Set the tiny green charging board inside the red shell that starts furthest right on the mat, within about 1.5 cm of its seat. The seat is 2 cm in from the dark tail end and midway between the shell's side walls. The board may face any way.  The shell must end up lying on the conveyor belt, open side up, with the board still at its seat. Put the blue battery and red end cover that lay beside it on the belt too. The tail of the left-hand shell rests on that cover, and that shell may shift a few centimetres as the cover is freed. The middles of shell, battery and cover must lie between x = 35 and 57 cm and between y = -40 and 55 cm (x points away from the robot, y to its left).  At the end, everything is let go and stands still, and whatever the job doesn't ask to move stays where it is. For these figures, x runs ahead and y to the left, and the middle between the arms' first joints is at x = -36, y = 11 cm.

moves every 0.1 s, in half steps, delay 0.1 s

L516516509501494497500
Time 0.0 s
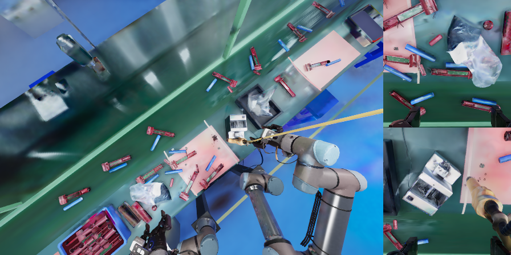C580 R587681273469588535423498436088 L454680168469588536422499438087

L531534518499488496500
L561568533500470490500
L587596547500454486500
L612622559501432480500
L629640569502416474500
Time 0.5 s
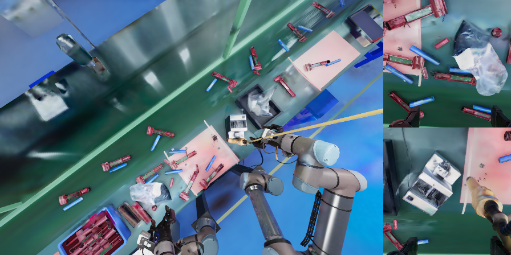C580 R587681273469588535423498436088 L460687172469589533429502430087

L639650573503400472500
L645656575503388469500
L648660576503380464500
L652662578503372462500
L656666578502366460500
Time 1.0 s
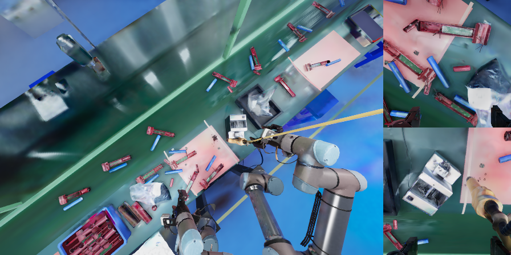C580 R587681273469588535423498436088 L479707182470593519471510405087

L659668581502364460500
L661668581502364460500
L661668581502366460500
L663664583501376463500
L661660581501384466500
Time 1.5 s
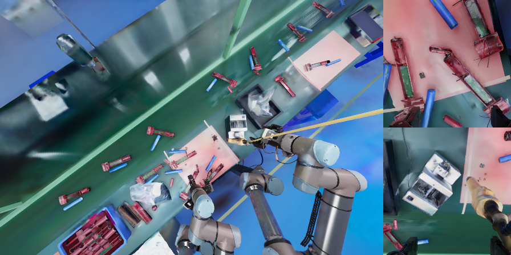C580 R587681273469588535423498436088 L502732195483598505539511409087

L655646579501400470500
L646634577501416473500
L623610564501438480500
L604588553500458486500
L577564539499474491500
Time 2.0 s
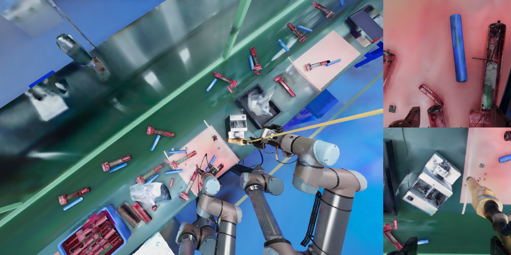C580 R587681273469588535423498436088 L523751206496600500578503437087

L559546530499486496500
L538530520499494498500
L523516513
L513508508
L508504504
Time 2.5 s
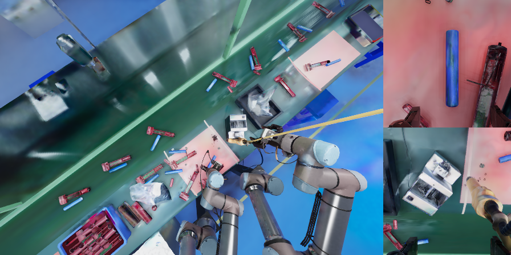C580 R587681273469588535423498436088 L533759211499600500584500446087

L505502504
L504500502
hold
hold
hold
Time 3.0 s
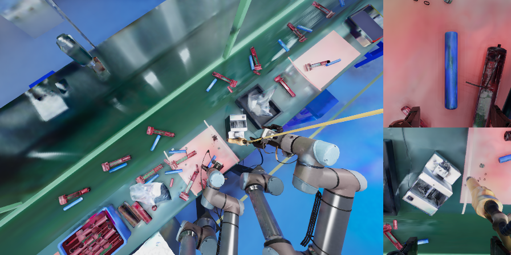C580 R587681273469588535423498436088 L534760211500600500584500446087

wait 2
L509516520500500500462
L520532540500500500462
L529548553500500500462
L533558560
L528558551500500500475
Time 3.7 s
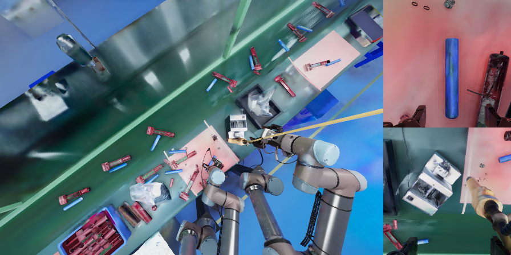C580 R587681273469588535423498436088 L535763215500600500584500446067

L521554539500500500490
L514540524
L507526514
L504516507
L502508503
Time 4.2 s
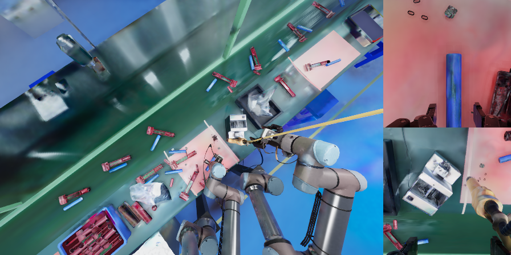C580 R587681273469588535423498436088 L539770220500600500584500446049

L501504502
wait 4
L502516503
L506532508
L506544508
L503550505
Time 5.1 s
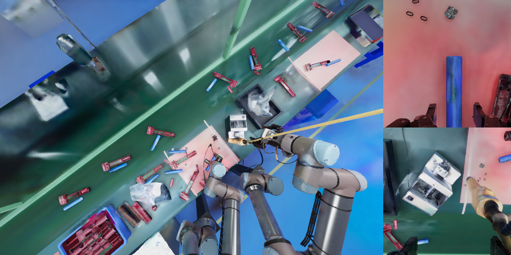C580 R587681273469588535423498436088 L539772221500600500584500446049

L501546502
L500540500
L499528498
L499518498
L499510498
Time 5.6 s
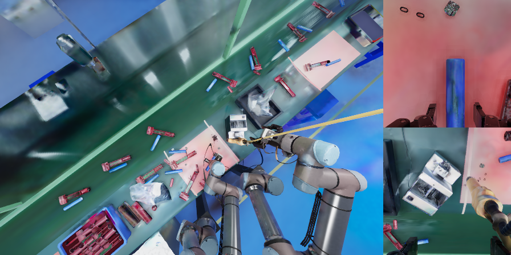C580 R587681273469588535423498436088 L540778222500600500584500446049

L499506498
hold
hold
hold
hold
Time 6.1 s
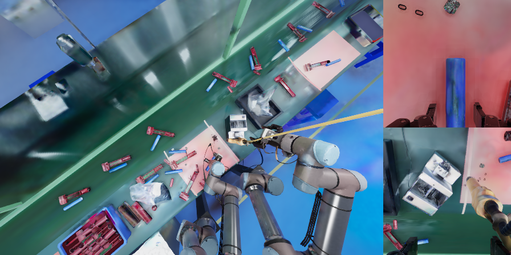C580 R587681273469588535423498436088 L540779222500600500584500446049

hold
L500498500500500500460
L500498500500500500460
L500498500500500500460
hold
L500498500502500499462
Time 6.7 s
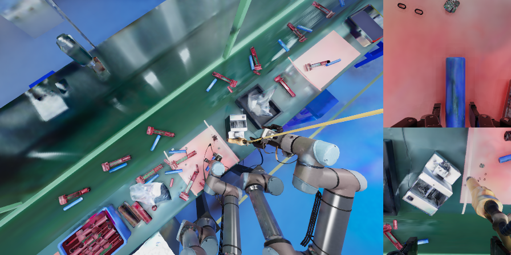C580 R587681273469588535423498436088 L539779222499600500584500446032

L501498502502500499473
L501498502502500499473
L500500500500500500473
L500484500
L500470500
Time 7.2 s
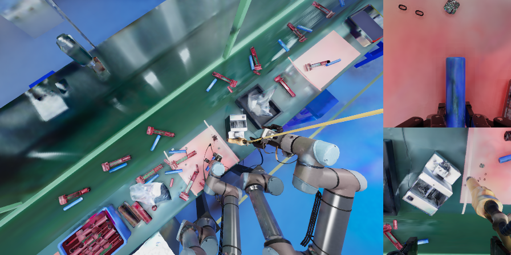C580 R587681273469588535423498436088 L540779222500600500584500446026

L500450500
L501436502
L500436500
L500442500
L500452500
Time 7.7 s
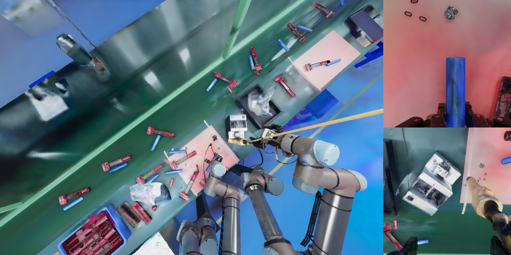C580 R587681273469588535423498436088 L539772222500600500584500446025

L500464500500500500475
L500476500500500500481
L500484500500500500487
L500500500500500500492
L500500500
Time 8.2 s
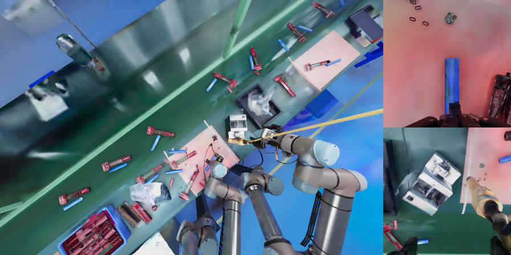C580 R587681273469588535423498436088 L539767222500600500584500446000

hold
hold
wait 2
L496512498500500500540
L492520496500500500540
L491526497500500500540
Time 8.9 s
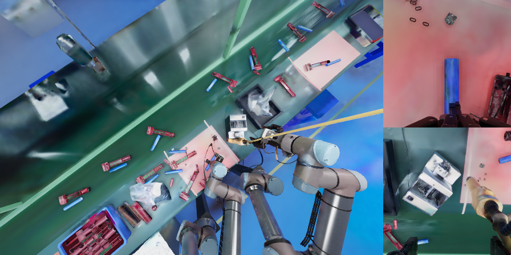C580 R587681273469588535423498436088 L539767222500600500584500446000

L491528497498502501540
L493520497498502501538
L496514498498502501523
L496508498500500500510
L497506499500500500510
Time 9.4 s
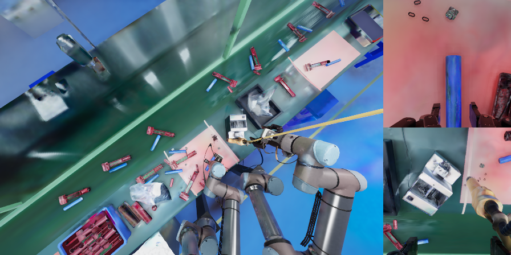C580 R587681273469588535423498436088 L538770221500600500584500445044

hold
hold
hold
hold
hold
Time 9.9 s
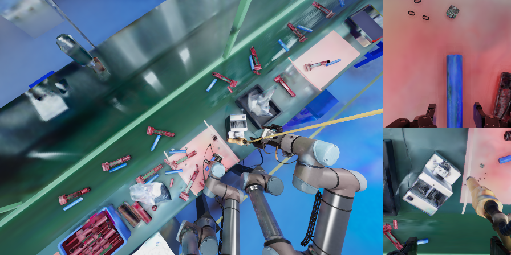C580 R587681273469588535423498436088 L538771221500600500584500445050

hold
L505514504
L507528507
L507538507
L506546506
L504542502
L501536502
L501524502
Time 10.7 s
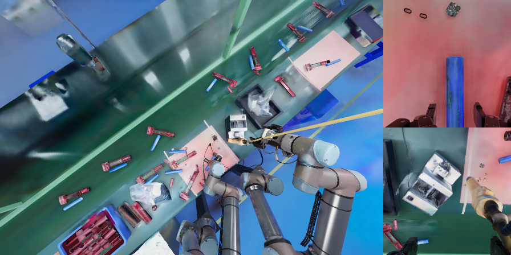C580 R587681273469588535423498436088 L539776222500600500584500445050

L501516502
L500508500
L500504500
hold
hold
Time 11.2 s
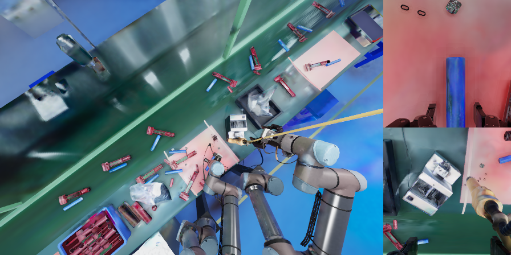C580 R587681273469588535423498436088 L539779222500600500584500445050

hold
L500500500500500500460
L500500500500500500460
L500500500500500500460
hold
L500500500500500500462
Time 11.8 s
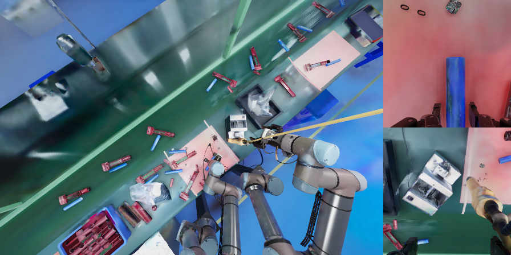C580 R587681273469588535423498436088 L539779222500600500584500445032

L500500500500500500474
L500500500500500500474
L500500500500500500474
L500484500
L500468500
L500450500
L502432503
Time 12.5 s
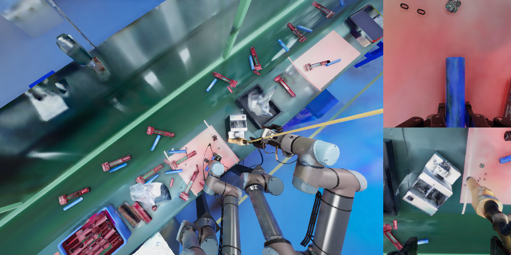C580 R587681273469588535423498436088 L539778222500600499584500445026

L501434502
L501438502
L501450502
L501458502
L501470502
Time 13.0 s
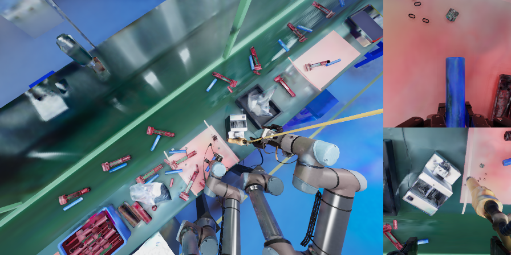C580 R587681273469588535423498436088 L539769222500600499584500445026

L501480502
L501488502
L501492502
L501494502
hold
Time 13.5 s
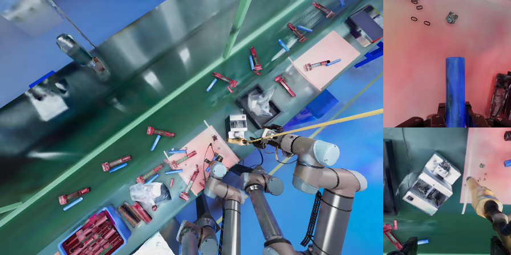C580 R587681273469588535423498436088 L539767222500600500584500445026

hold
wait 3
L486498519
L473494538
L442488575500498500490
L418484607
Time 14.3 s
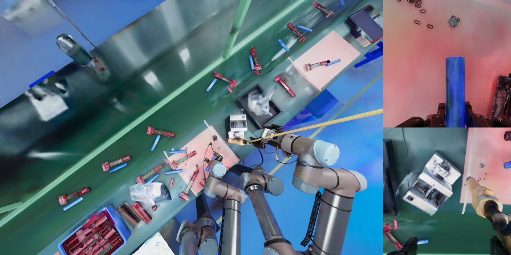C580 R587681273469588535423498436088 L538765224500600500584500445026

L395482637498494501490
L379480657498492501490
L368484669498490501490
L361488676500488500490
L358492679500486500490
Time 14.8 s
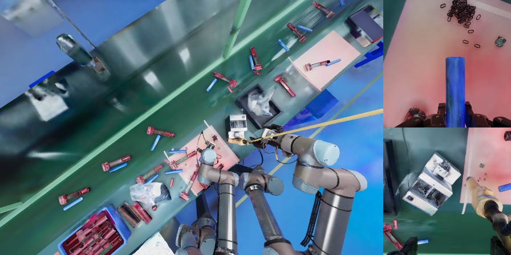C580 R587681273469588535423498436088 L523762244500600500585500448026

L356496680500486500490
L356500680500486500490
L356502680499486498490
L356504680499486498490
L356506680497486499490
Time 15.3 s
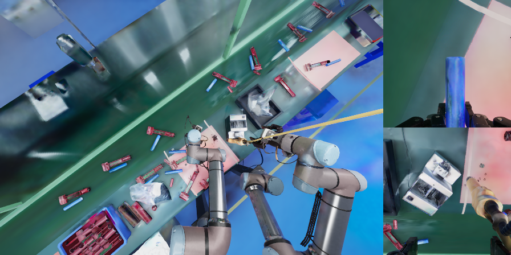C580 R587681273469588535423498436088 L502761272500600500589500454026

L367516667498488501490
L376526656498490501490
L394550629500492500490
L411570608500494500490
L436584577
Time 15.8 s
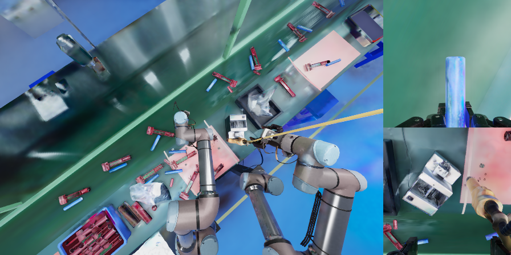C580 R587681273469588535423498436088 L483763297500600500591500459026

L454592553
L471584532
L483572518
L490556510
L495542503
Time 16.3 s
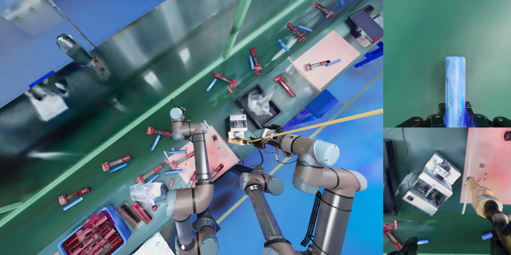C580 R587681273469588535423498436088 L477774305500600500592500461026

L497530502
L497520499
L499516498
L498512497
L499508498
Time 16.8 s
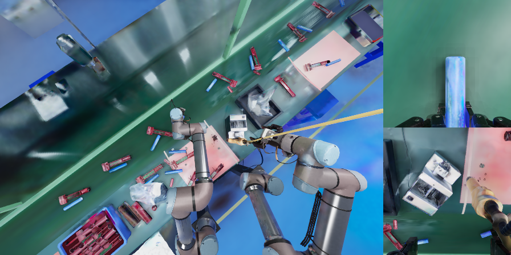C580 R587681273469588535423498436088 L476778306500600500592501461026

L499508498
L499506498
L499504498
hold
hold
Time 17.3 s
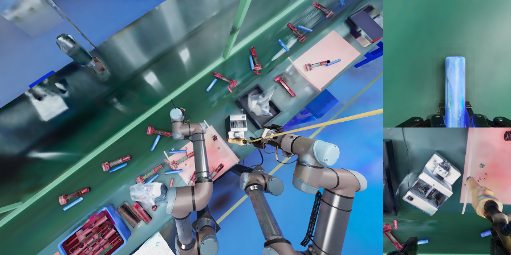C580 R587681273469588535423498436088 L476779305500600500592500461026

hold
hold
L500498500500500500523
L500498500500500500523
L500498500500500500523
L500498500500500500523
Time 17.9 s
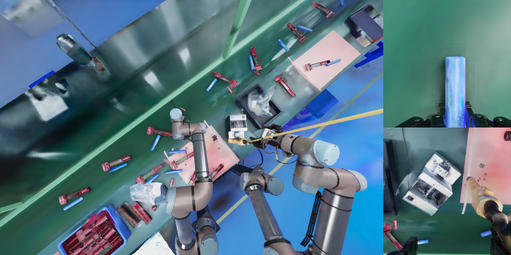C580 R587681273469588535423498436088 L476779305500600500592500461028

L500498500500500500519
hold
hold
hold
L501474502500500500493
L501450502500500500493
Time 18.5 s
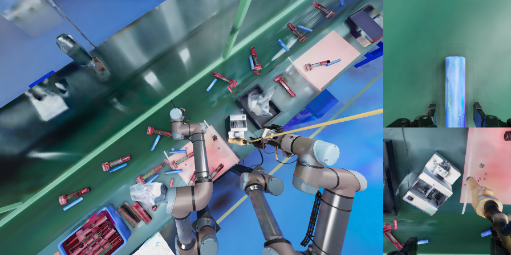C580 R587681273469588535423498436088 L476779305500600500592500461049

L506416491500508500493
L509388482500518500490
L519388456500538500500
L529394432500554500500
L540422398500578500500
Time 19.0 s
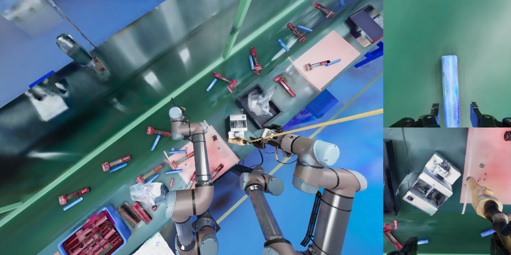C580 R587681273469588535423498436088 L477767303500600500589500454041

L551448371500596500500
L556470358500612500500
L560484350500622500500
L560492350500628500500
L559498351500632500500
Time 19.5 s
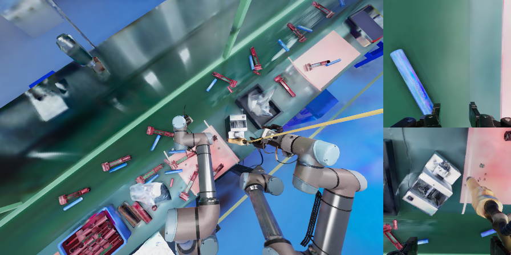C580 R587681273469588535423498436088 L484759285500600499556500417039

L557500355500634500500
L555500356500634500500
L554500359500634500500
L554500359500634500500
L554502359500636500500
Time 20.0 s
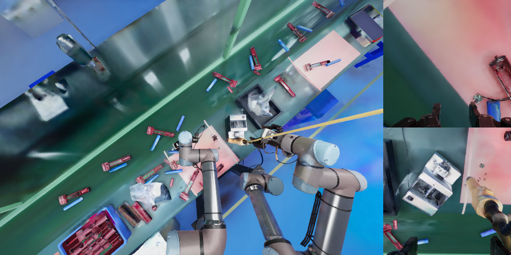C580 R587681273469588535423498436088 L492759266500600500497500400039

L555504356500636500500
L558514350500636500500
L560522343500634500500
L561536340500626500500
L561548340500620500500
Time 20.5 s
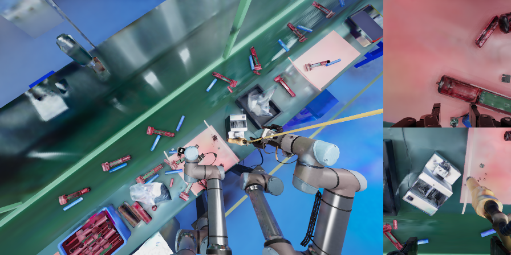C580 R587681273469588535423498436088 L501760242500600500428500431039

L553550360500596500500
L544550383500576500500
L533544413500550500500
L524536435500530500500
L515524458500516500500
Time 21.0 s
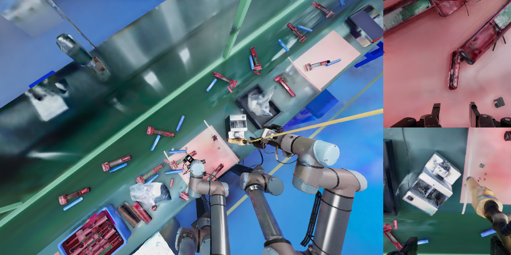C580 R587681273469588535423498436088 L509767222500600500404500471039

L509516474500508500500
L504508485
L503504493
L502502496
hold
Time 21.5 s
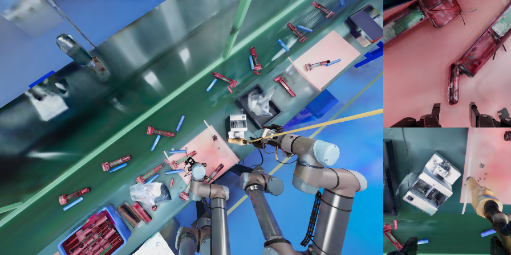C580 R587681273469588535423498436088 L510769219500600500403500476039

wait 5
L502510489500506500500
L504518478500514500500
L505534475500518500500
L505548475500518500500
L503550483500514500500
L502552489500510500500
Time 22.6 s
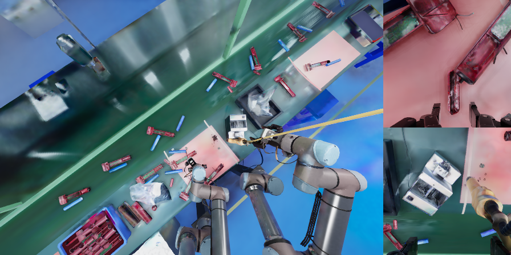C580 R587681273469588535423498436088 L511772216500600500402500482039

L501544494
L501536497
L501526497
L499516498
L499510498
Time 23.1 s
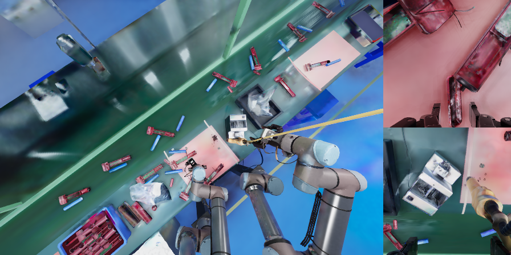C580 R587681273469588535423498436088 L511778215500600500401500486039

L499506498
L499504498
hold
hold
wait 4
L500500500500500500461
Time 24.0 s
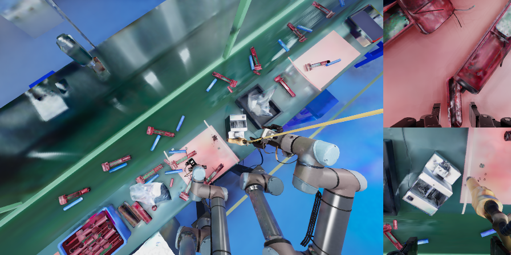C580 R587681273469588535423498436088 L511779215500600500401500486039

L500500500500500500461
L500500500500500500461
hold
L500500500500500500473
L500500500500500500482
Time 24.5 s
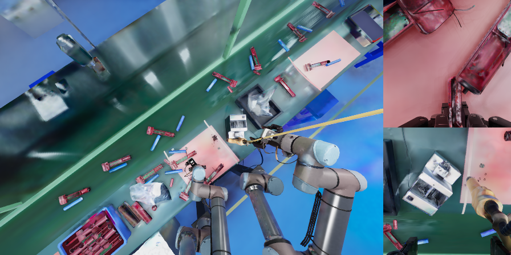C580 R587681273469588535423498436088 L511779215500600500401500486018

L500500500500500500482
L500500500500500500482
L504498517
L505496533
L508484548
L509470557
L508452550
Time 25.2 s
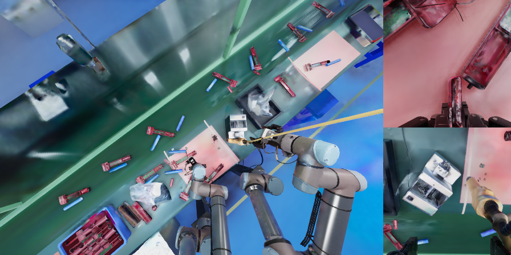C580 R587681273469588535423498436088 L511779217500600500401500486018

L506438542
L504436531
L504438524
L504448517
L503458512
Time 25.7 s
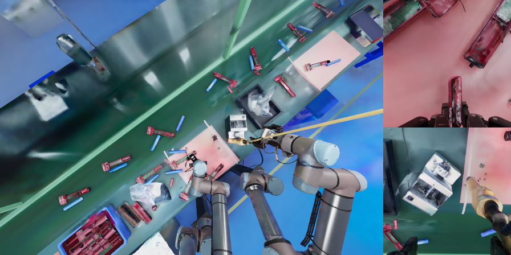C580 R587681273469588535423498436088 L512771223500600500401500486018

L501472509
L502480506
L501488504500500500485
L502492503500500500490
L501494502
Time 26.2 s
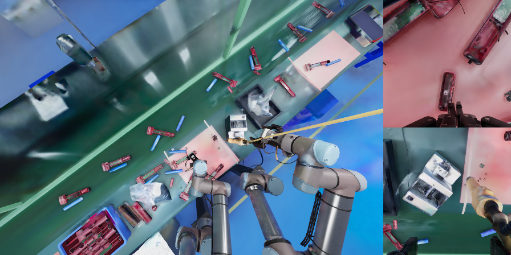C580 R587681273469588535423498436088 L512768224500600500401500486002

L500500500
hold
hold
hold
L509506499500500500540
L519512499500500500540
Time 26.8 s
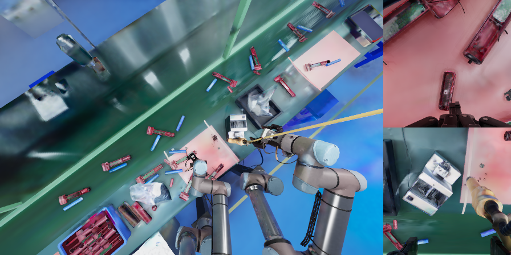C580 R587681273469588535423498436088 L512767224500600500401500486000

L523516499500520500540
L525518498500542500540
L519516499500540500529
L513512498500532500515
L507508500500520500500
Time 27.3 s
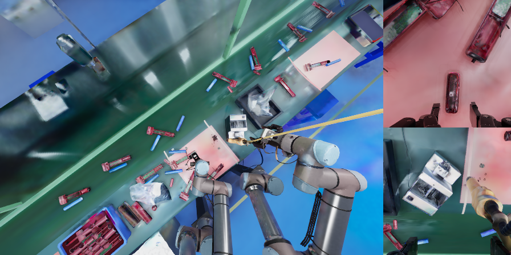C580 R587681273469588535423498436088 L515769224500600500400500497040

L504506499500510500500
L502504499
hold
hold
hold
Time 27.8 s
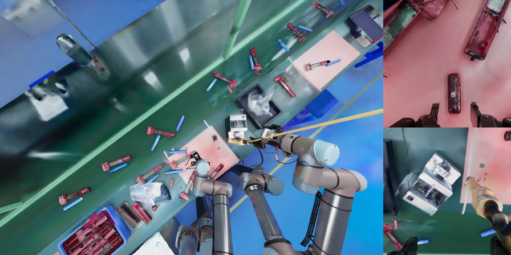C580 R587681273469588535423498436088 L516770224500600500400500504042

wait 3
L499508488500496500500
L498516475
L498534475500494500500
L499546477500494500500
L499548484
L500548490
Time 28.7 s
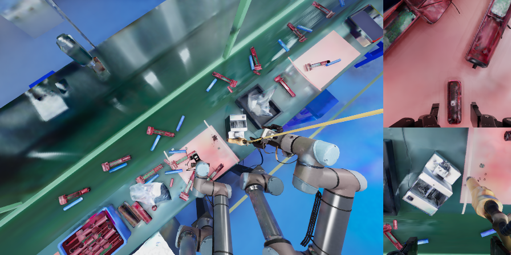C580 R587681273469588535423498436088 L516773221500600500400500502042

L499540496
L501532497
L499522498
L500514500
L500508500
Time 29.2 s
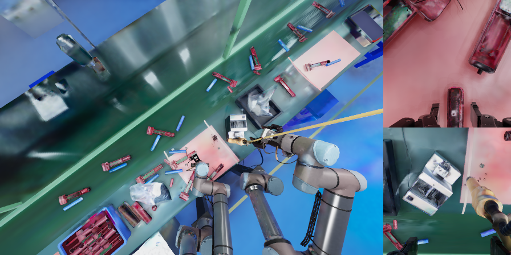C580 R587681273469588535423498436088 L516779220500600500400500501042

hold
hold
hold
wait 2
L500498500500500500460
L500498500500500500460
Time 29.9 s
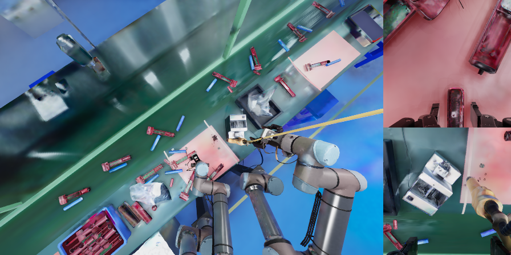C580 R587681273469588535423498436088 L516780220500600500400500501042

L500498500500500500460
hold
L500500500500500500470
L500498500500500500480
L500498500500500500480
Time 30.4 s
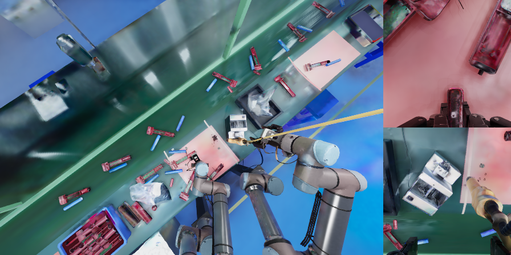C580 R587681273469588535423498436088 L516780220500600500400500501020

L500498500500500500480
L501484502
L501468502
L501450502
L501436502
L500438500
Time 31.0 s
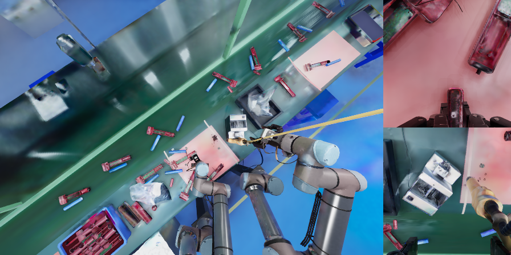C580 R587681273469588535423498436088 L516777220500600500400500501020

L500442500
L500454500
L500464500
L500476500
L500486500
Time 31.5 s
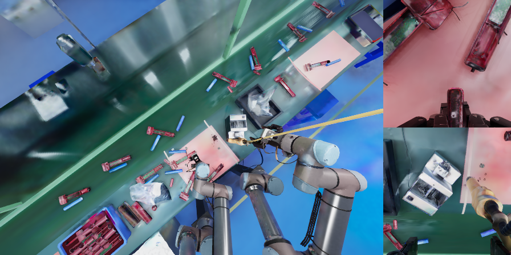C580 R587681273469588535423498436088 L516769220500600500400500501020

L500492500
L501496502
hold
hold
hold
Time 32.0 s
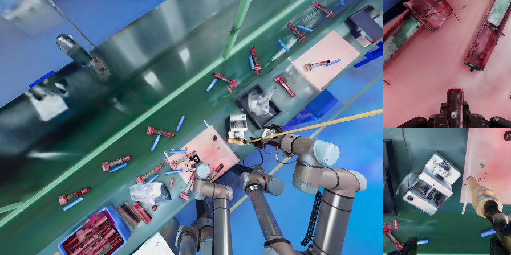C580 R587681273469588535423498436088 L516767220500600500400500501020

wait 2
L485498517
L471494536
L444488574500496500490
L419482605500494500490
L399480636500488500490
L384478656500484500490
L373482668500480500490
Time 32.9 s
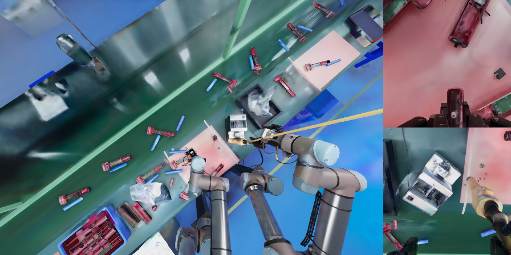C580 R587681273469588535423498436088 L507765233500600500400500498020

L367486675500476500490
L362492678500474500490
L360496679498472501490
L360500679498472501490
L362502681498472501490
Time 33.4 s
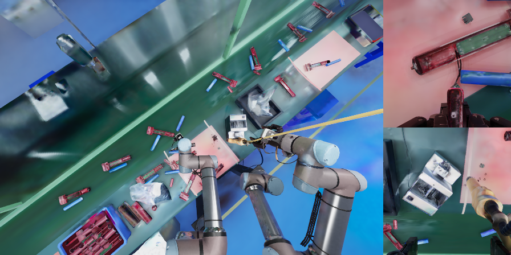C580 R587681273469588535423498436088 L488762259500600500401500486020

L362504681500472500490
L362504681500472500490
L371514667500476500490
L381524653499480498490
L399550626499484498490
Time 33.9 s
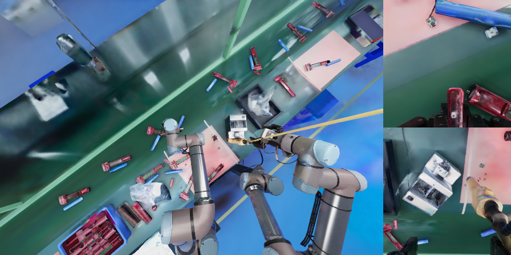C580 R587681273469588535423498436088 L468762287500600500404500472020

L417572602499488498490
L440584572500492500490
L459590550
L474580530
L483568518
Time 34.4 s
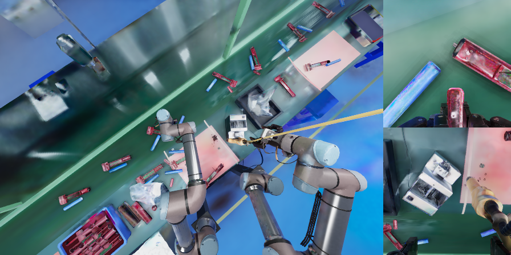C580 R587681273469588535423498436088 L457772301500600500406500467020

L490554510
L493540504
L494528502
L496518501
L496512498
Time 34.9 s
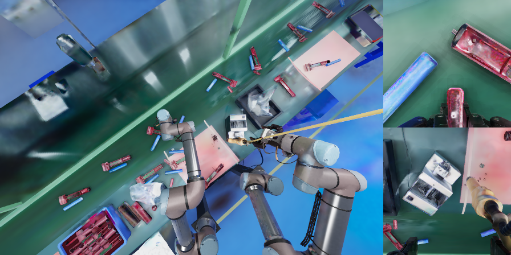C580 R587681273469588535423498436088 L456779303500600500406500466020

L496508498
L498506497
L498506497
L499506498
hold
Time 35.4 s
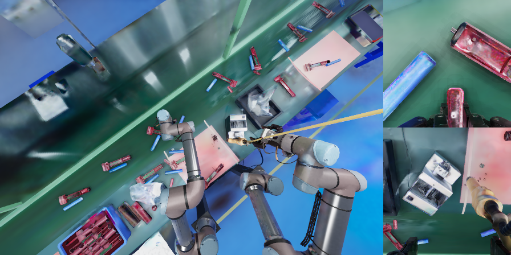C580 R587681273469588535423498436088 L455780303500600500406500466020

hold
hold
hold
hold
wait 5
L500498500500500500518
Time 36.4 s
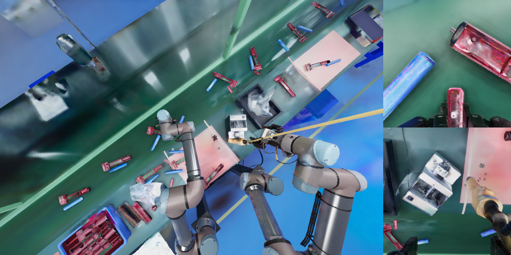C580 R587681273469588535423498436088 L455780303500600500406500466020

L500498500500500500518
L500498500500500500518
L500498500500500500518
L500498500500500500514
hold
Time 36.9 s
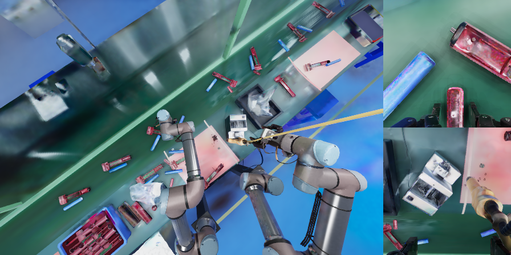C580 R587681273469588535423498436088 L455780303500600500406500466038

hold
L500476500
L500454500
L507420496
L513390494
L532386483
L551390475
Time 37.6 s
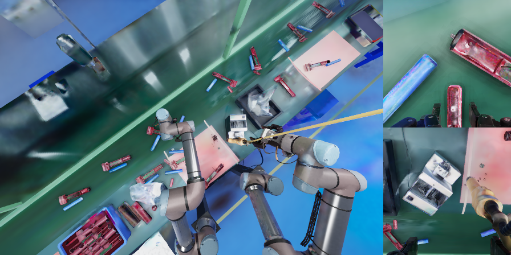C580 R587681273469588535423498436088 L456773303500600500406500466038

L582414457503498501500
L606438443
L638462426504496502500
L660478416504496502500
L677488404507494503500
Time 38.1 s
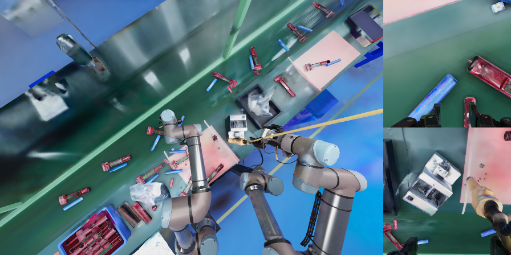C580 R587681273469588535423498436088 L469761296500600501406500465038

L685494399507494503500
L690498395507494503500
L692498394507494503500
L693500393507494503500
L693500393507494503500
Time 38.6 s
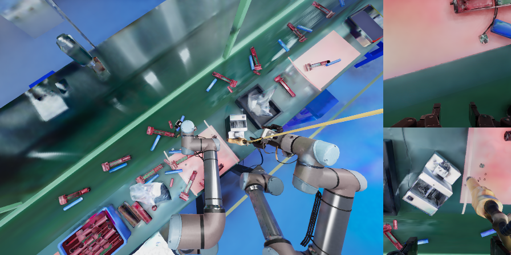C580 R587681273469588535423498436088 L496759282498600504407500463038

L693502393507494503500
L693504393507494503500
L692518394506494501500
L690530395506496501500
L672546405506496501500
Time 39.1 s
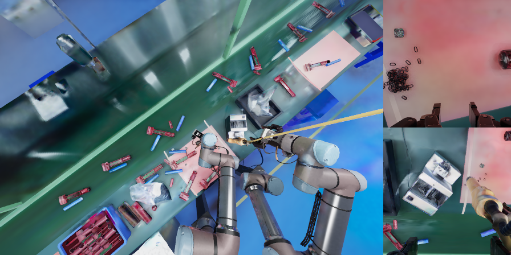C580 R587681273469588535423498436088 L526760267497600507408500460038

L655556412
L624556430
L597554444
L570544460
L550536471
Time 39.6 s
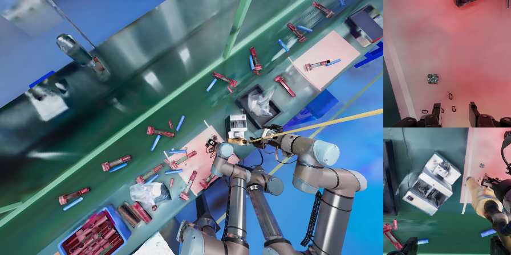C580 R587681273469588535423498436088 L548767255496600509409500458038

L533524480
L518518488
L509512492
L504508495
L501506497
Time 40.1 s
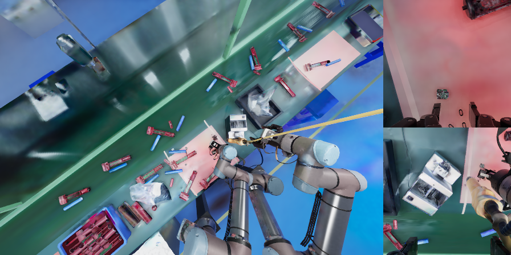C580 R587681273469588535423498436088 L553771252496599509409500458038

L501504497
L499504498
hold
hold
hold
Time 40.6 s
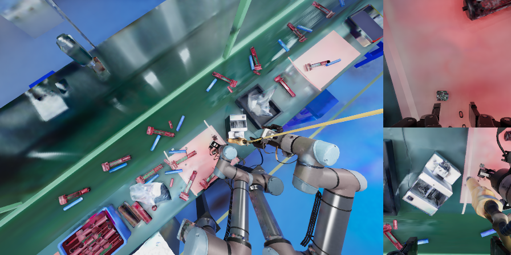C580 R587681273469588535423498436088 L553771252496600509409500458038

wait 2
L513514501
L527528501
L532540500
L533546499
L525544498
L518538498
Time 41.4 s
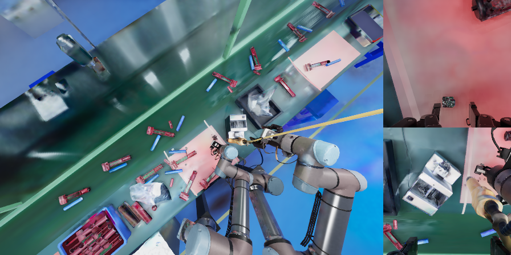C580 R587681273469588535423498436088 L555775252496600509409500458038

L512530499
L507522500
L504514499
L503510501
L502506499
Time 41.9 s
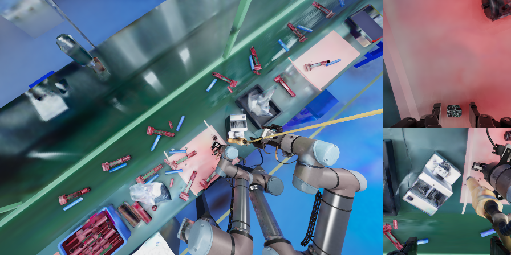C580 R587681273469588535423498436088 L558780251496600509409500458038

hold
hold
hold
hold
L500500500500500500461
L500498500500500500462
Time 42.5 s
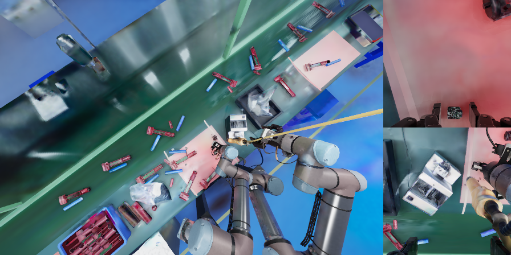C580 R587681273469588535423498436088 L558780251496600509409500458038

L500498500500500500461
hold
L500498500500500500474
L500500500500500500482
L500500500500500500482
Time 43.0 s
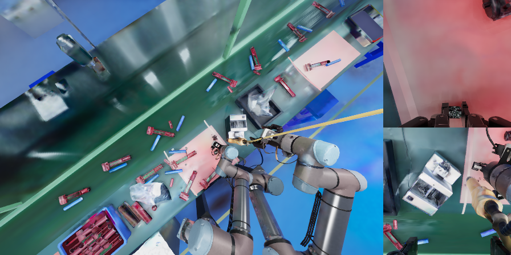C580 R587681273469588535423498436088 L558780251496599509409500458018

L500500500500500500482
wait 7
L495480496
L489462491
L482434476501498497490
L476410465503496493490
L481418436508486483490
L488432411511476471490
L500454382517464454490
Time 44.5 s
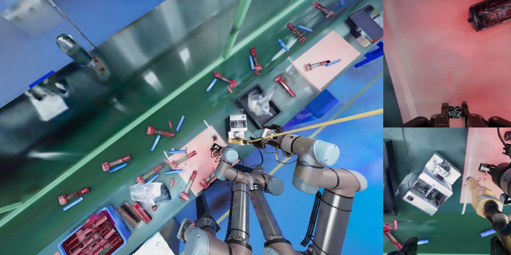C580 R587681273469588535423498436088 L555771247498599510410503457018

L509470363524454443490
L513482358525454440490
L516488359523456441490
L513492380517466454490
L509492400512474465490
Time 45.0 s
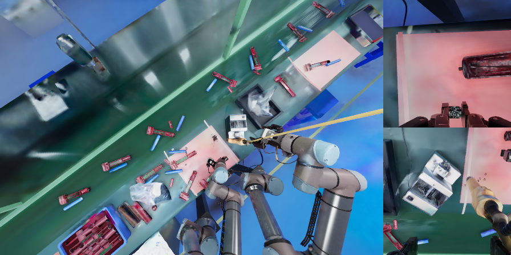C580 R587681273469588535423498436088 L556767228521595523426531441018

L507494425509484477490
L506494445505490487490
L504496466503496493490
L503496479
L502498489
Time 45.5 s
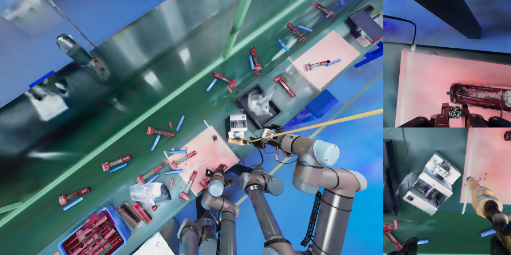C580 R587681273469588535423498436088 L557767217529591529435542436018

L501498494
hold
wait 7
L508514497
L515530494
L515542494
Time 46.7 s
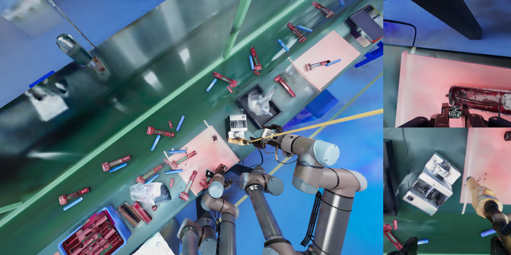C580 R587681273469588535423498436088 L558767216530591530436542436018

L513550494
L509546496
L505540497
L502530499
L500524500
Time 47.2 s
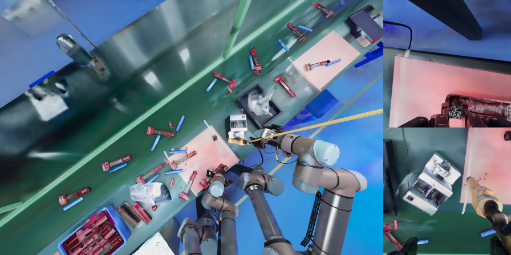C580 R587681273469588535423498436088 L560772215530591530436542436018

L499516498
L499512498
L499508498
L499506498
L500504500
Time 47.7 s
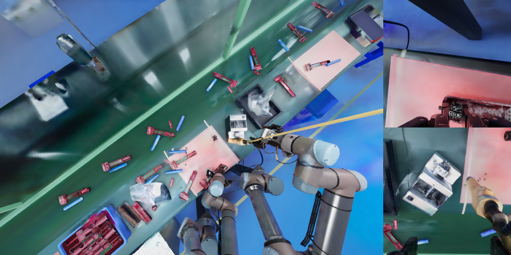C580 R587681273469588535423498436088 L560775215530591530436542436018

hold
hold
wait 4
L500500500500500500514
L500498500500500500509
L500498500500500500509
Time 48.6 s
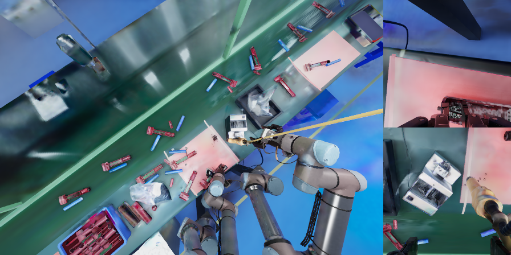C580 R587681273469588535423498436088 L560775215530591530436542436018

L500498500500500500509
L500498500500500500505
hold
hold
hold
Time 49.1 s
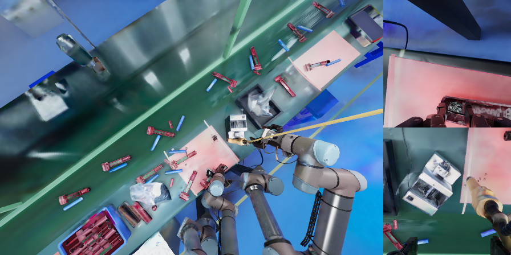C580 R587681273469588535423498436088 L560775215530591529436542436027

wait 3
L494486494
L489470491
L478454479499492498500
L466442468496484498500
L456454457486452493500
L449470450475424488500
L446486449465398485500
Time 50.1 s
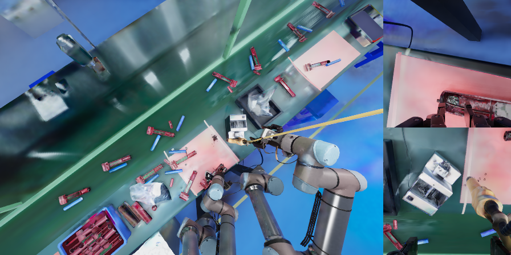C580 R587681273469588535423498436088 L557769213529591530439542433027

L448498448462382483500
L449506450459372482500
L453510452458368480500
L453512452458366480500
L453512452458366480500
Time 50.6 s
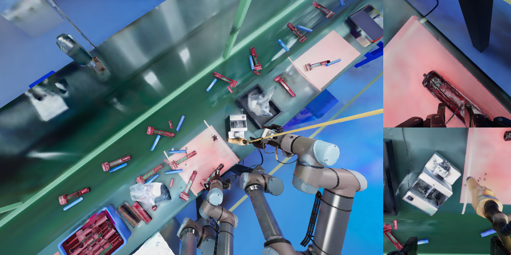C580 R587681273469588535423498436088 L549768205520594526496528404027

L453512452459372482500
L451512453462378483500
L456510457468402485500
L463508463475422488500
L475506474483450492500
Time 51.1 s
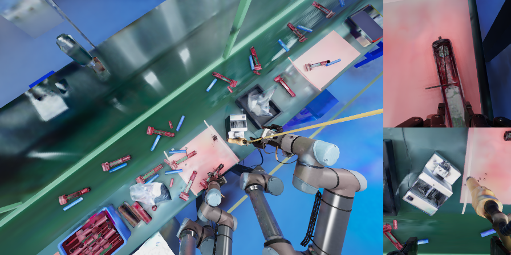C580 R587681273469588535423498436088 L542769198515597518557506418027

L483506482489470495500
L490504490493484497500
L496504493497492499500
L497502495
L498502497
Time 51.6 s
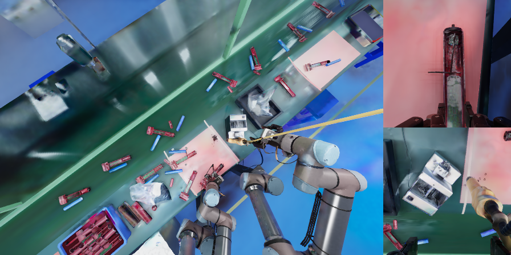C580 R587681273469588535423498436088 L540770196515598515570500429027

hold
hold
hold
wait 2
L501518502500500500529
L503536501500500500529
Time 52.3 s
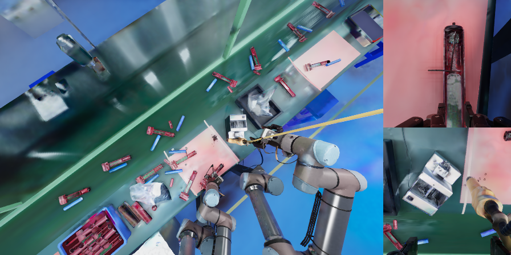C580 R587681273469588535423498436088 L540770195514598515571500429027

L504548502500500500529
L503554501500500500529
L501546502500500500517
L500540500
L500528500
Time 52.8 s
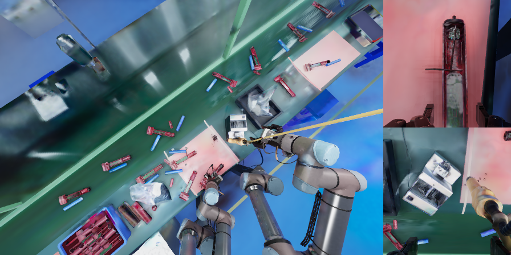C580 R587681273469588535423498436088 L540776195514598515571500429056

L500518500
L500510500
L500504500
hold
hold
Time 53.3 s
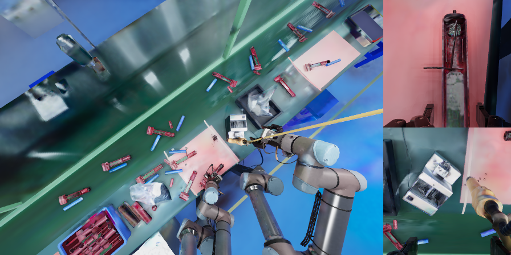C580 R587681273469588535423498436088 L540779195514598515571500429056

hold
L500500500500500500460
L500500500500500500460
L500500500500500500460
hold
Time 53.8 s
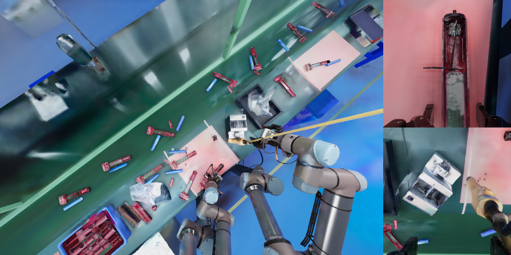C580 R587681273469588535423498436088 L540779195514598515571500429050

L500500500500500500460
L500500500500500500467
L500500500500500500467
L500500500500500500467
L500486500
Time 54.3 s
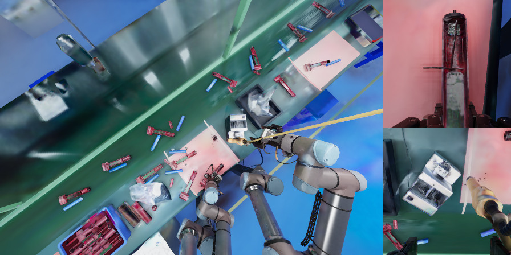C580 R587681273469588535423498436088 L540779195514598515571500429033

L500472500
L500454500
L501440502
L501440502
L501446502
L501456502
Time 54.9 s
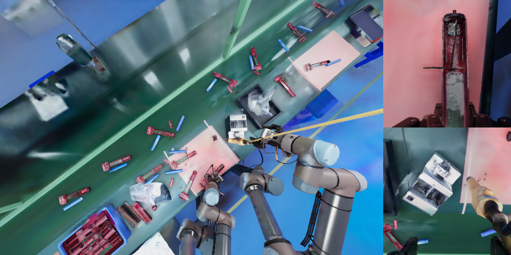C580 R587681273469588535423498436088 L540773195514598515571500429033

L501464502
L501476502
L501484502
L501490502
L501494502
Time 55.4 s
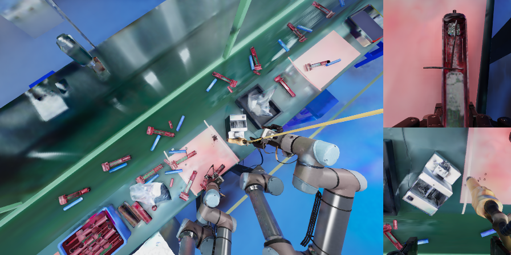C580 R587681273469588535423498436088 L540768195514598515571500429033

L501496502
L501496502
hold
hold
hold
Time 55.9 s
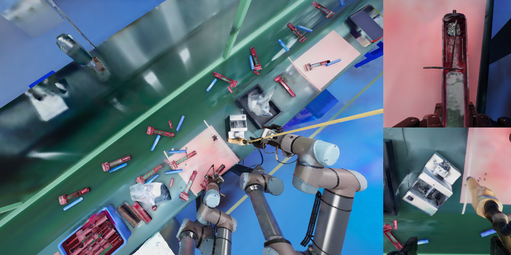C580 R587681273469588535423498436088 L540767195514598515571500429033

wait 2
L495496521
L489492541
L478482585500498500490
L471476621499494498490
L462472658499490498490
L455472683499486498490
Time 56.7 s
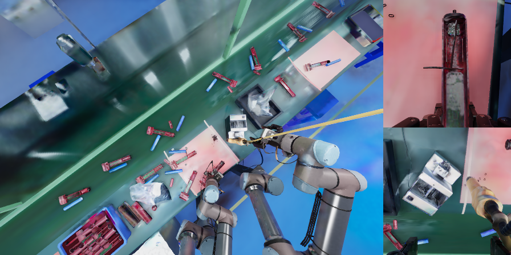C580 R587681273469588535423498436088 L538765204514598515571500430033

L450476698500482500490
L447482707500478500490
L446488713498476501490
L446494713498472501490
L446498716498472501490
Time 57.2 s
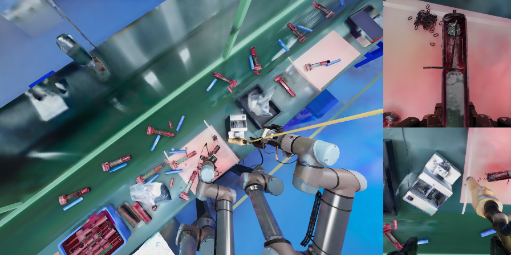C580 R587681273469588535423498436088 L531761234513598517578500437033

L446502716500470500490
L446504716500470500490
L446504716500468500490
L444506714500468500490
L444506714500468500490
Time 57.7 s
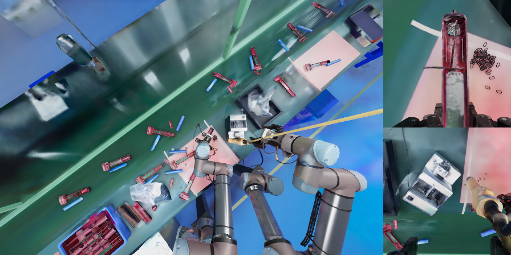C580 R587681273469588535423498436088 L524761266510598518586500450033

L444506714500470500490
L446506713500470500490
L446506713499472498490
L446506713497474499490
L450518693497478499490
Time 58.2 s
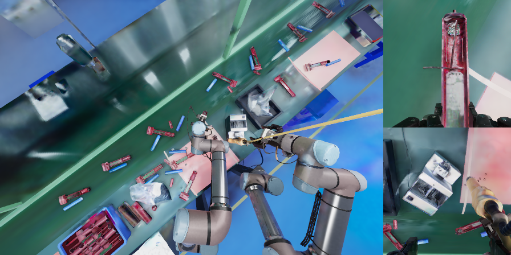C580 R587681273469588535423498436088 L516761299507598520593500464033

L453530677498482501490
L462556644500486500490
L469576618500488500490
L477586583500492500490
L483590557
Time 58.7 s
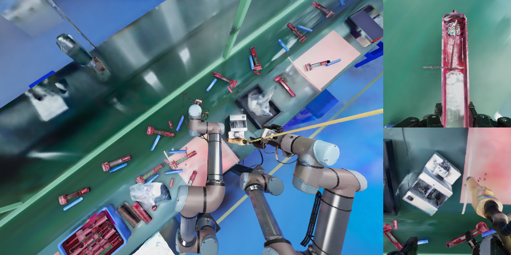C580 R587681273469588535423498436088 L510764323506598520596500472033

L489580534
L493568519
L495554511
L496542505
L497528502
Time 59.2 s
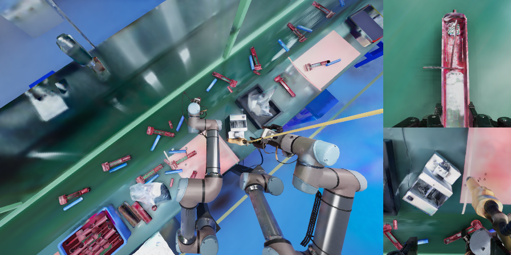C580 R587681273469588535423498436088 L509776330505598520597500474033

L497520499
L497514499
L497510499
L499510498
L499508498
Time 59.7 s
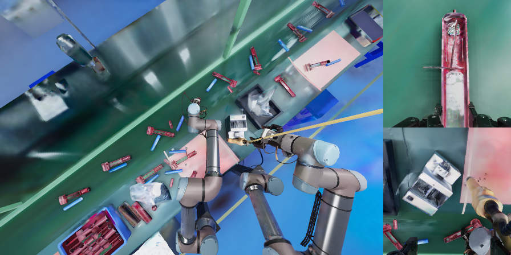C580 R587681273469588535423498436088 L509778330505598520597500474033

L499506498
L499504498
L499504498
hold
hold
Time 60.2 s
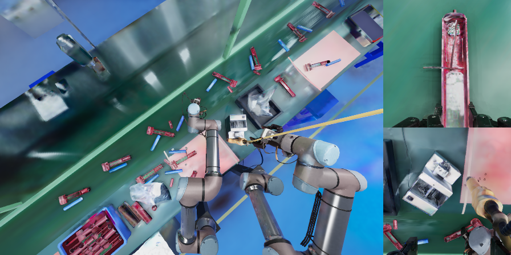C580 R587681273469588535423498436088 L508779330505598520597500474033

hold
hold
hold
L500498500500500500521
L500498500500500500521
L500498500500500500521
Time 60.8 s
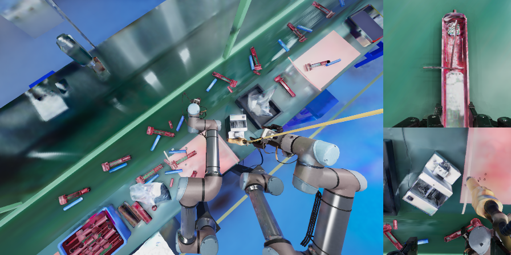C580 R587681273469588535423498436088 L508779330505598520597500474033

L500498500500500500521
L500498500500500500519
hold
hold
hold
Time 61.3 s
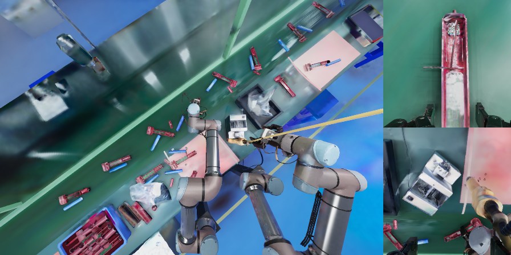C580 R587681273469588535423498436088 L508779330505598520597500474054

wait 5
L501480502
L501462502
L500424500
L500392500
L500380500
L500378500
L500398500
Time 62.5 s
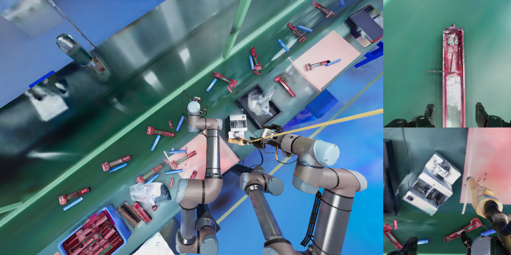C580 R587681273469588535423498436088 L508768330505598520597500474054

L500416500
L500438500
L500454500
L500470500
L499482498
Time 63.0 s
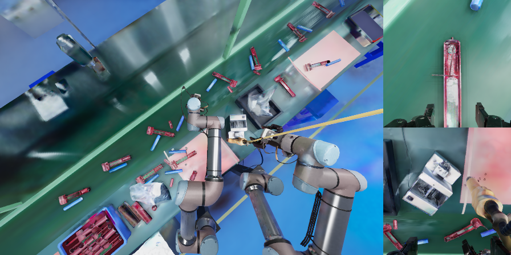C580 R587681273469588535423498436088 L508756330505598520597500474054

L499490498
L499496498
hold
hold
hold
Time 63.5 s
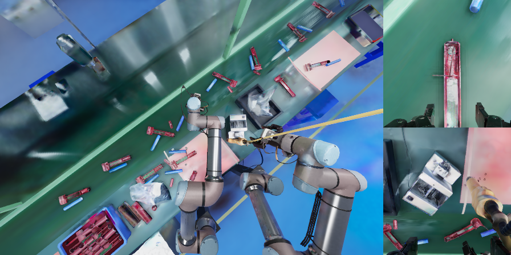C580 R587681273469588535423498436088 L508754330505598520597500474054

hold
hold
hold
hold
hold
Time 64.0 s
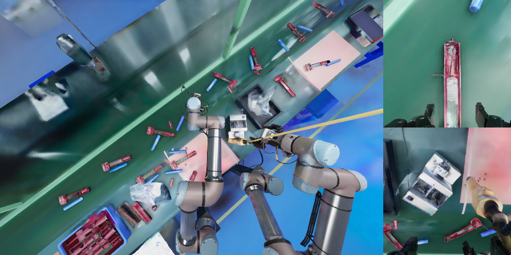C580 R587681273469588535423498436088 L508754330505598520597500474054

hold
hold
hold
hold
hold
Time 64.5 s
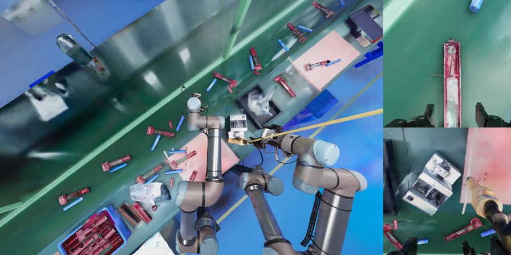C580 R587681273469588535423498436088 L508754330505598520597500474054

done
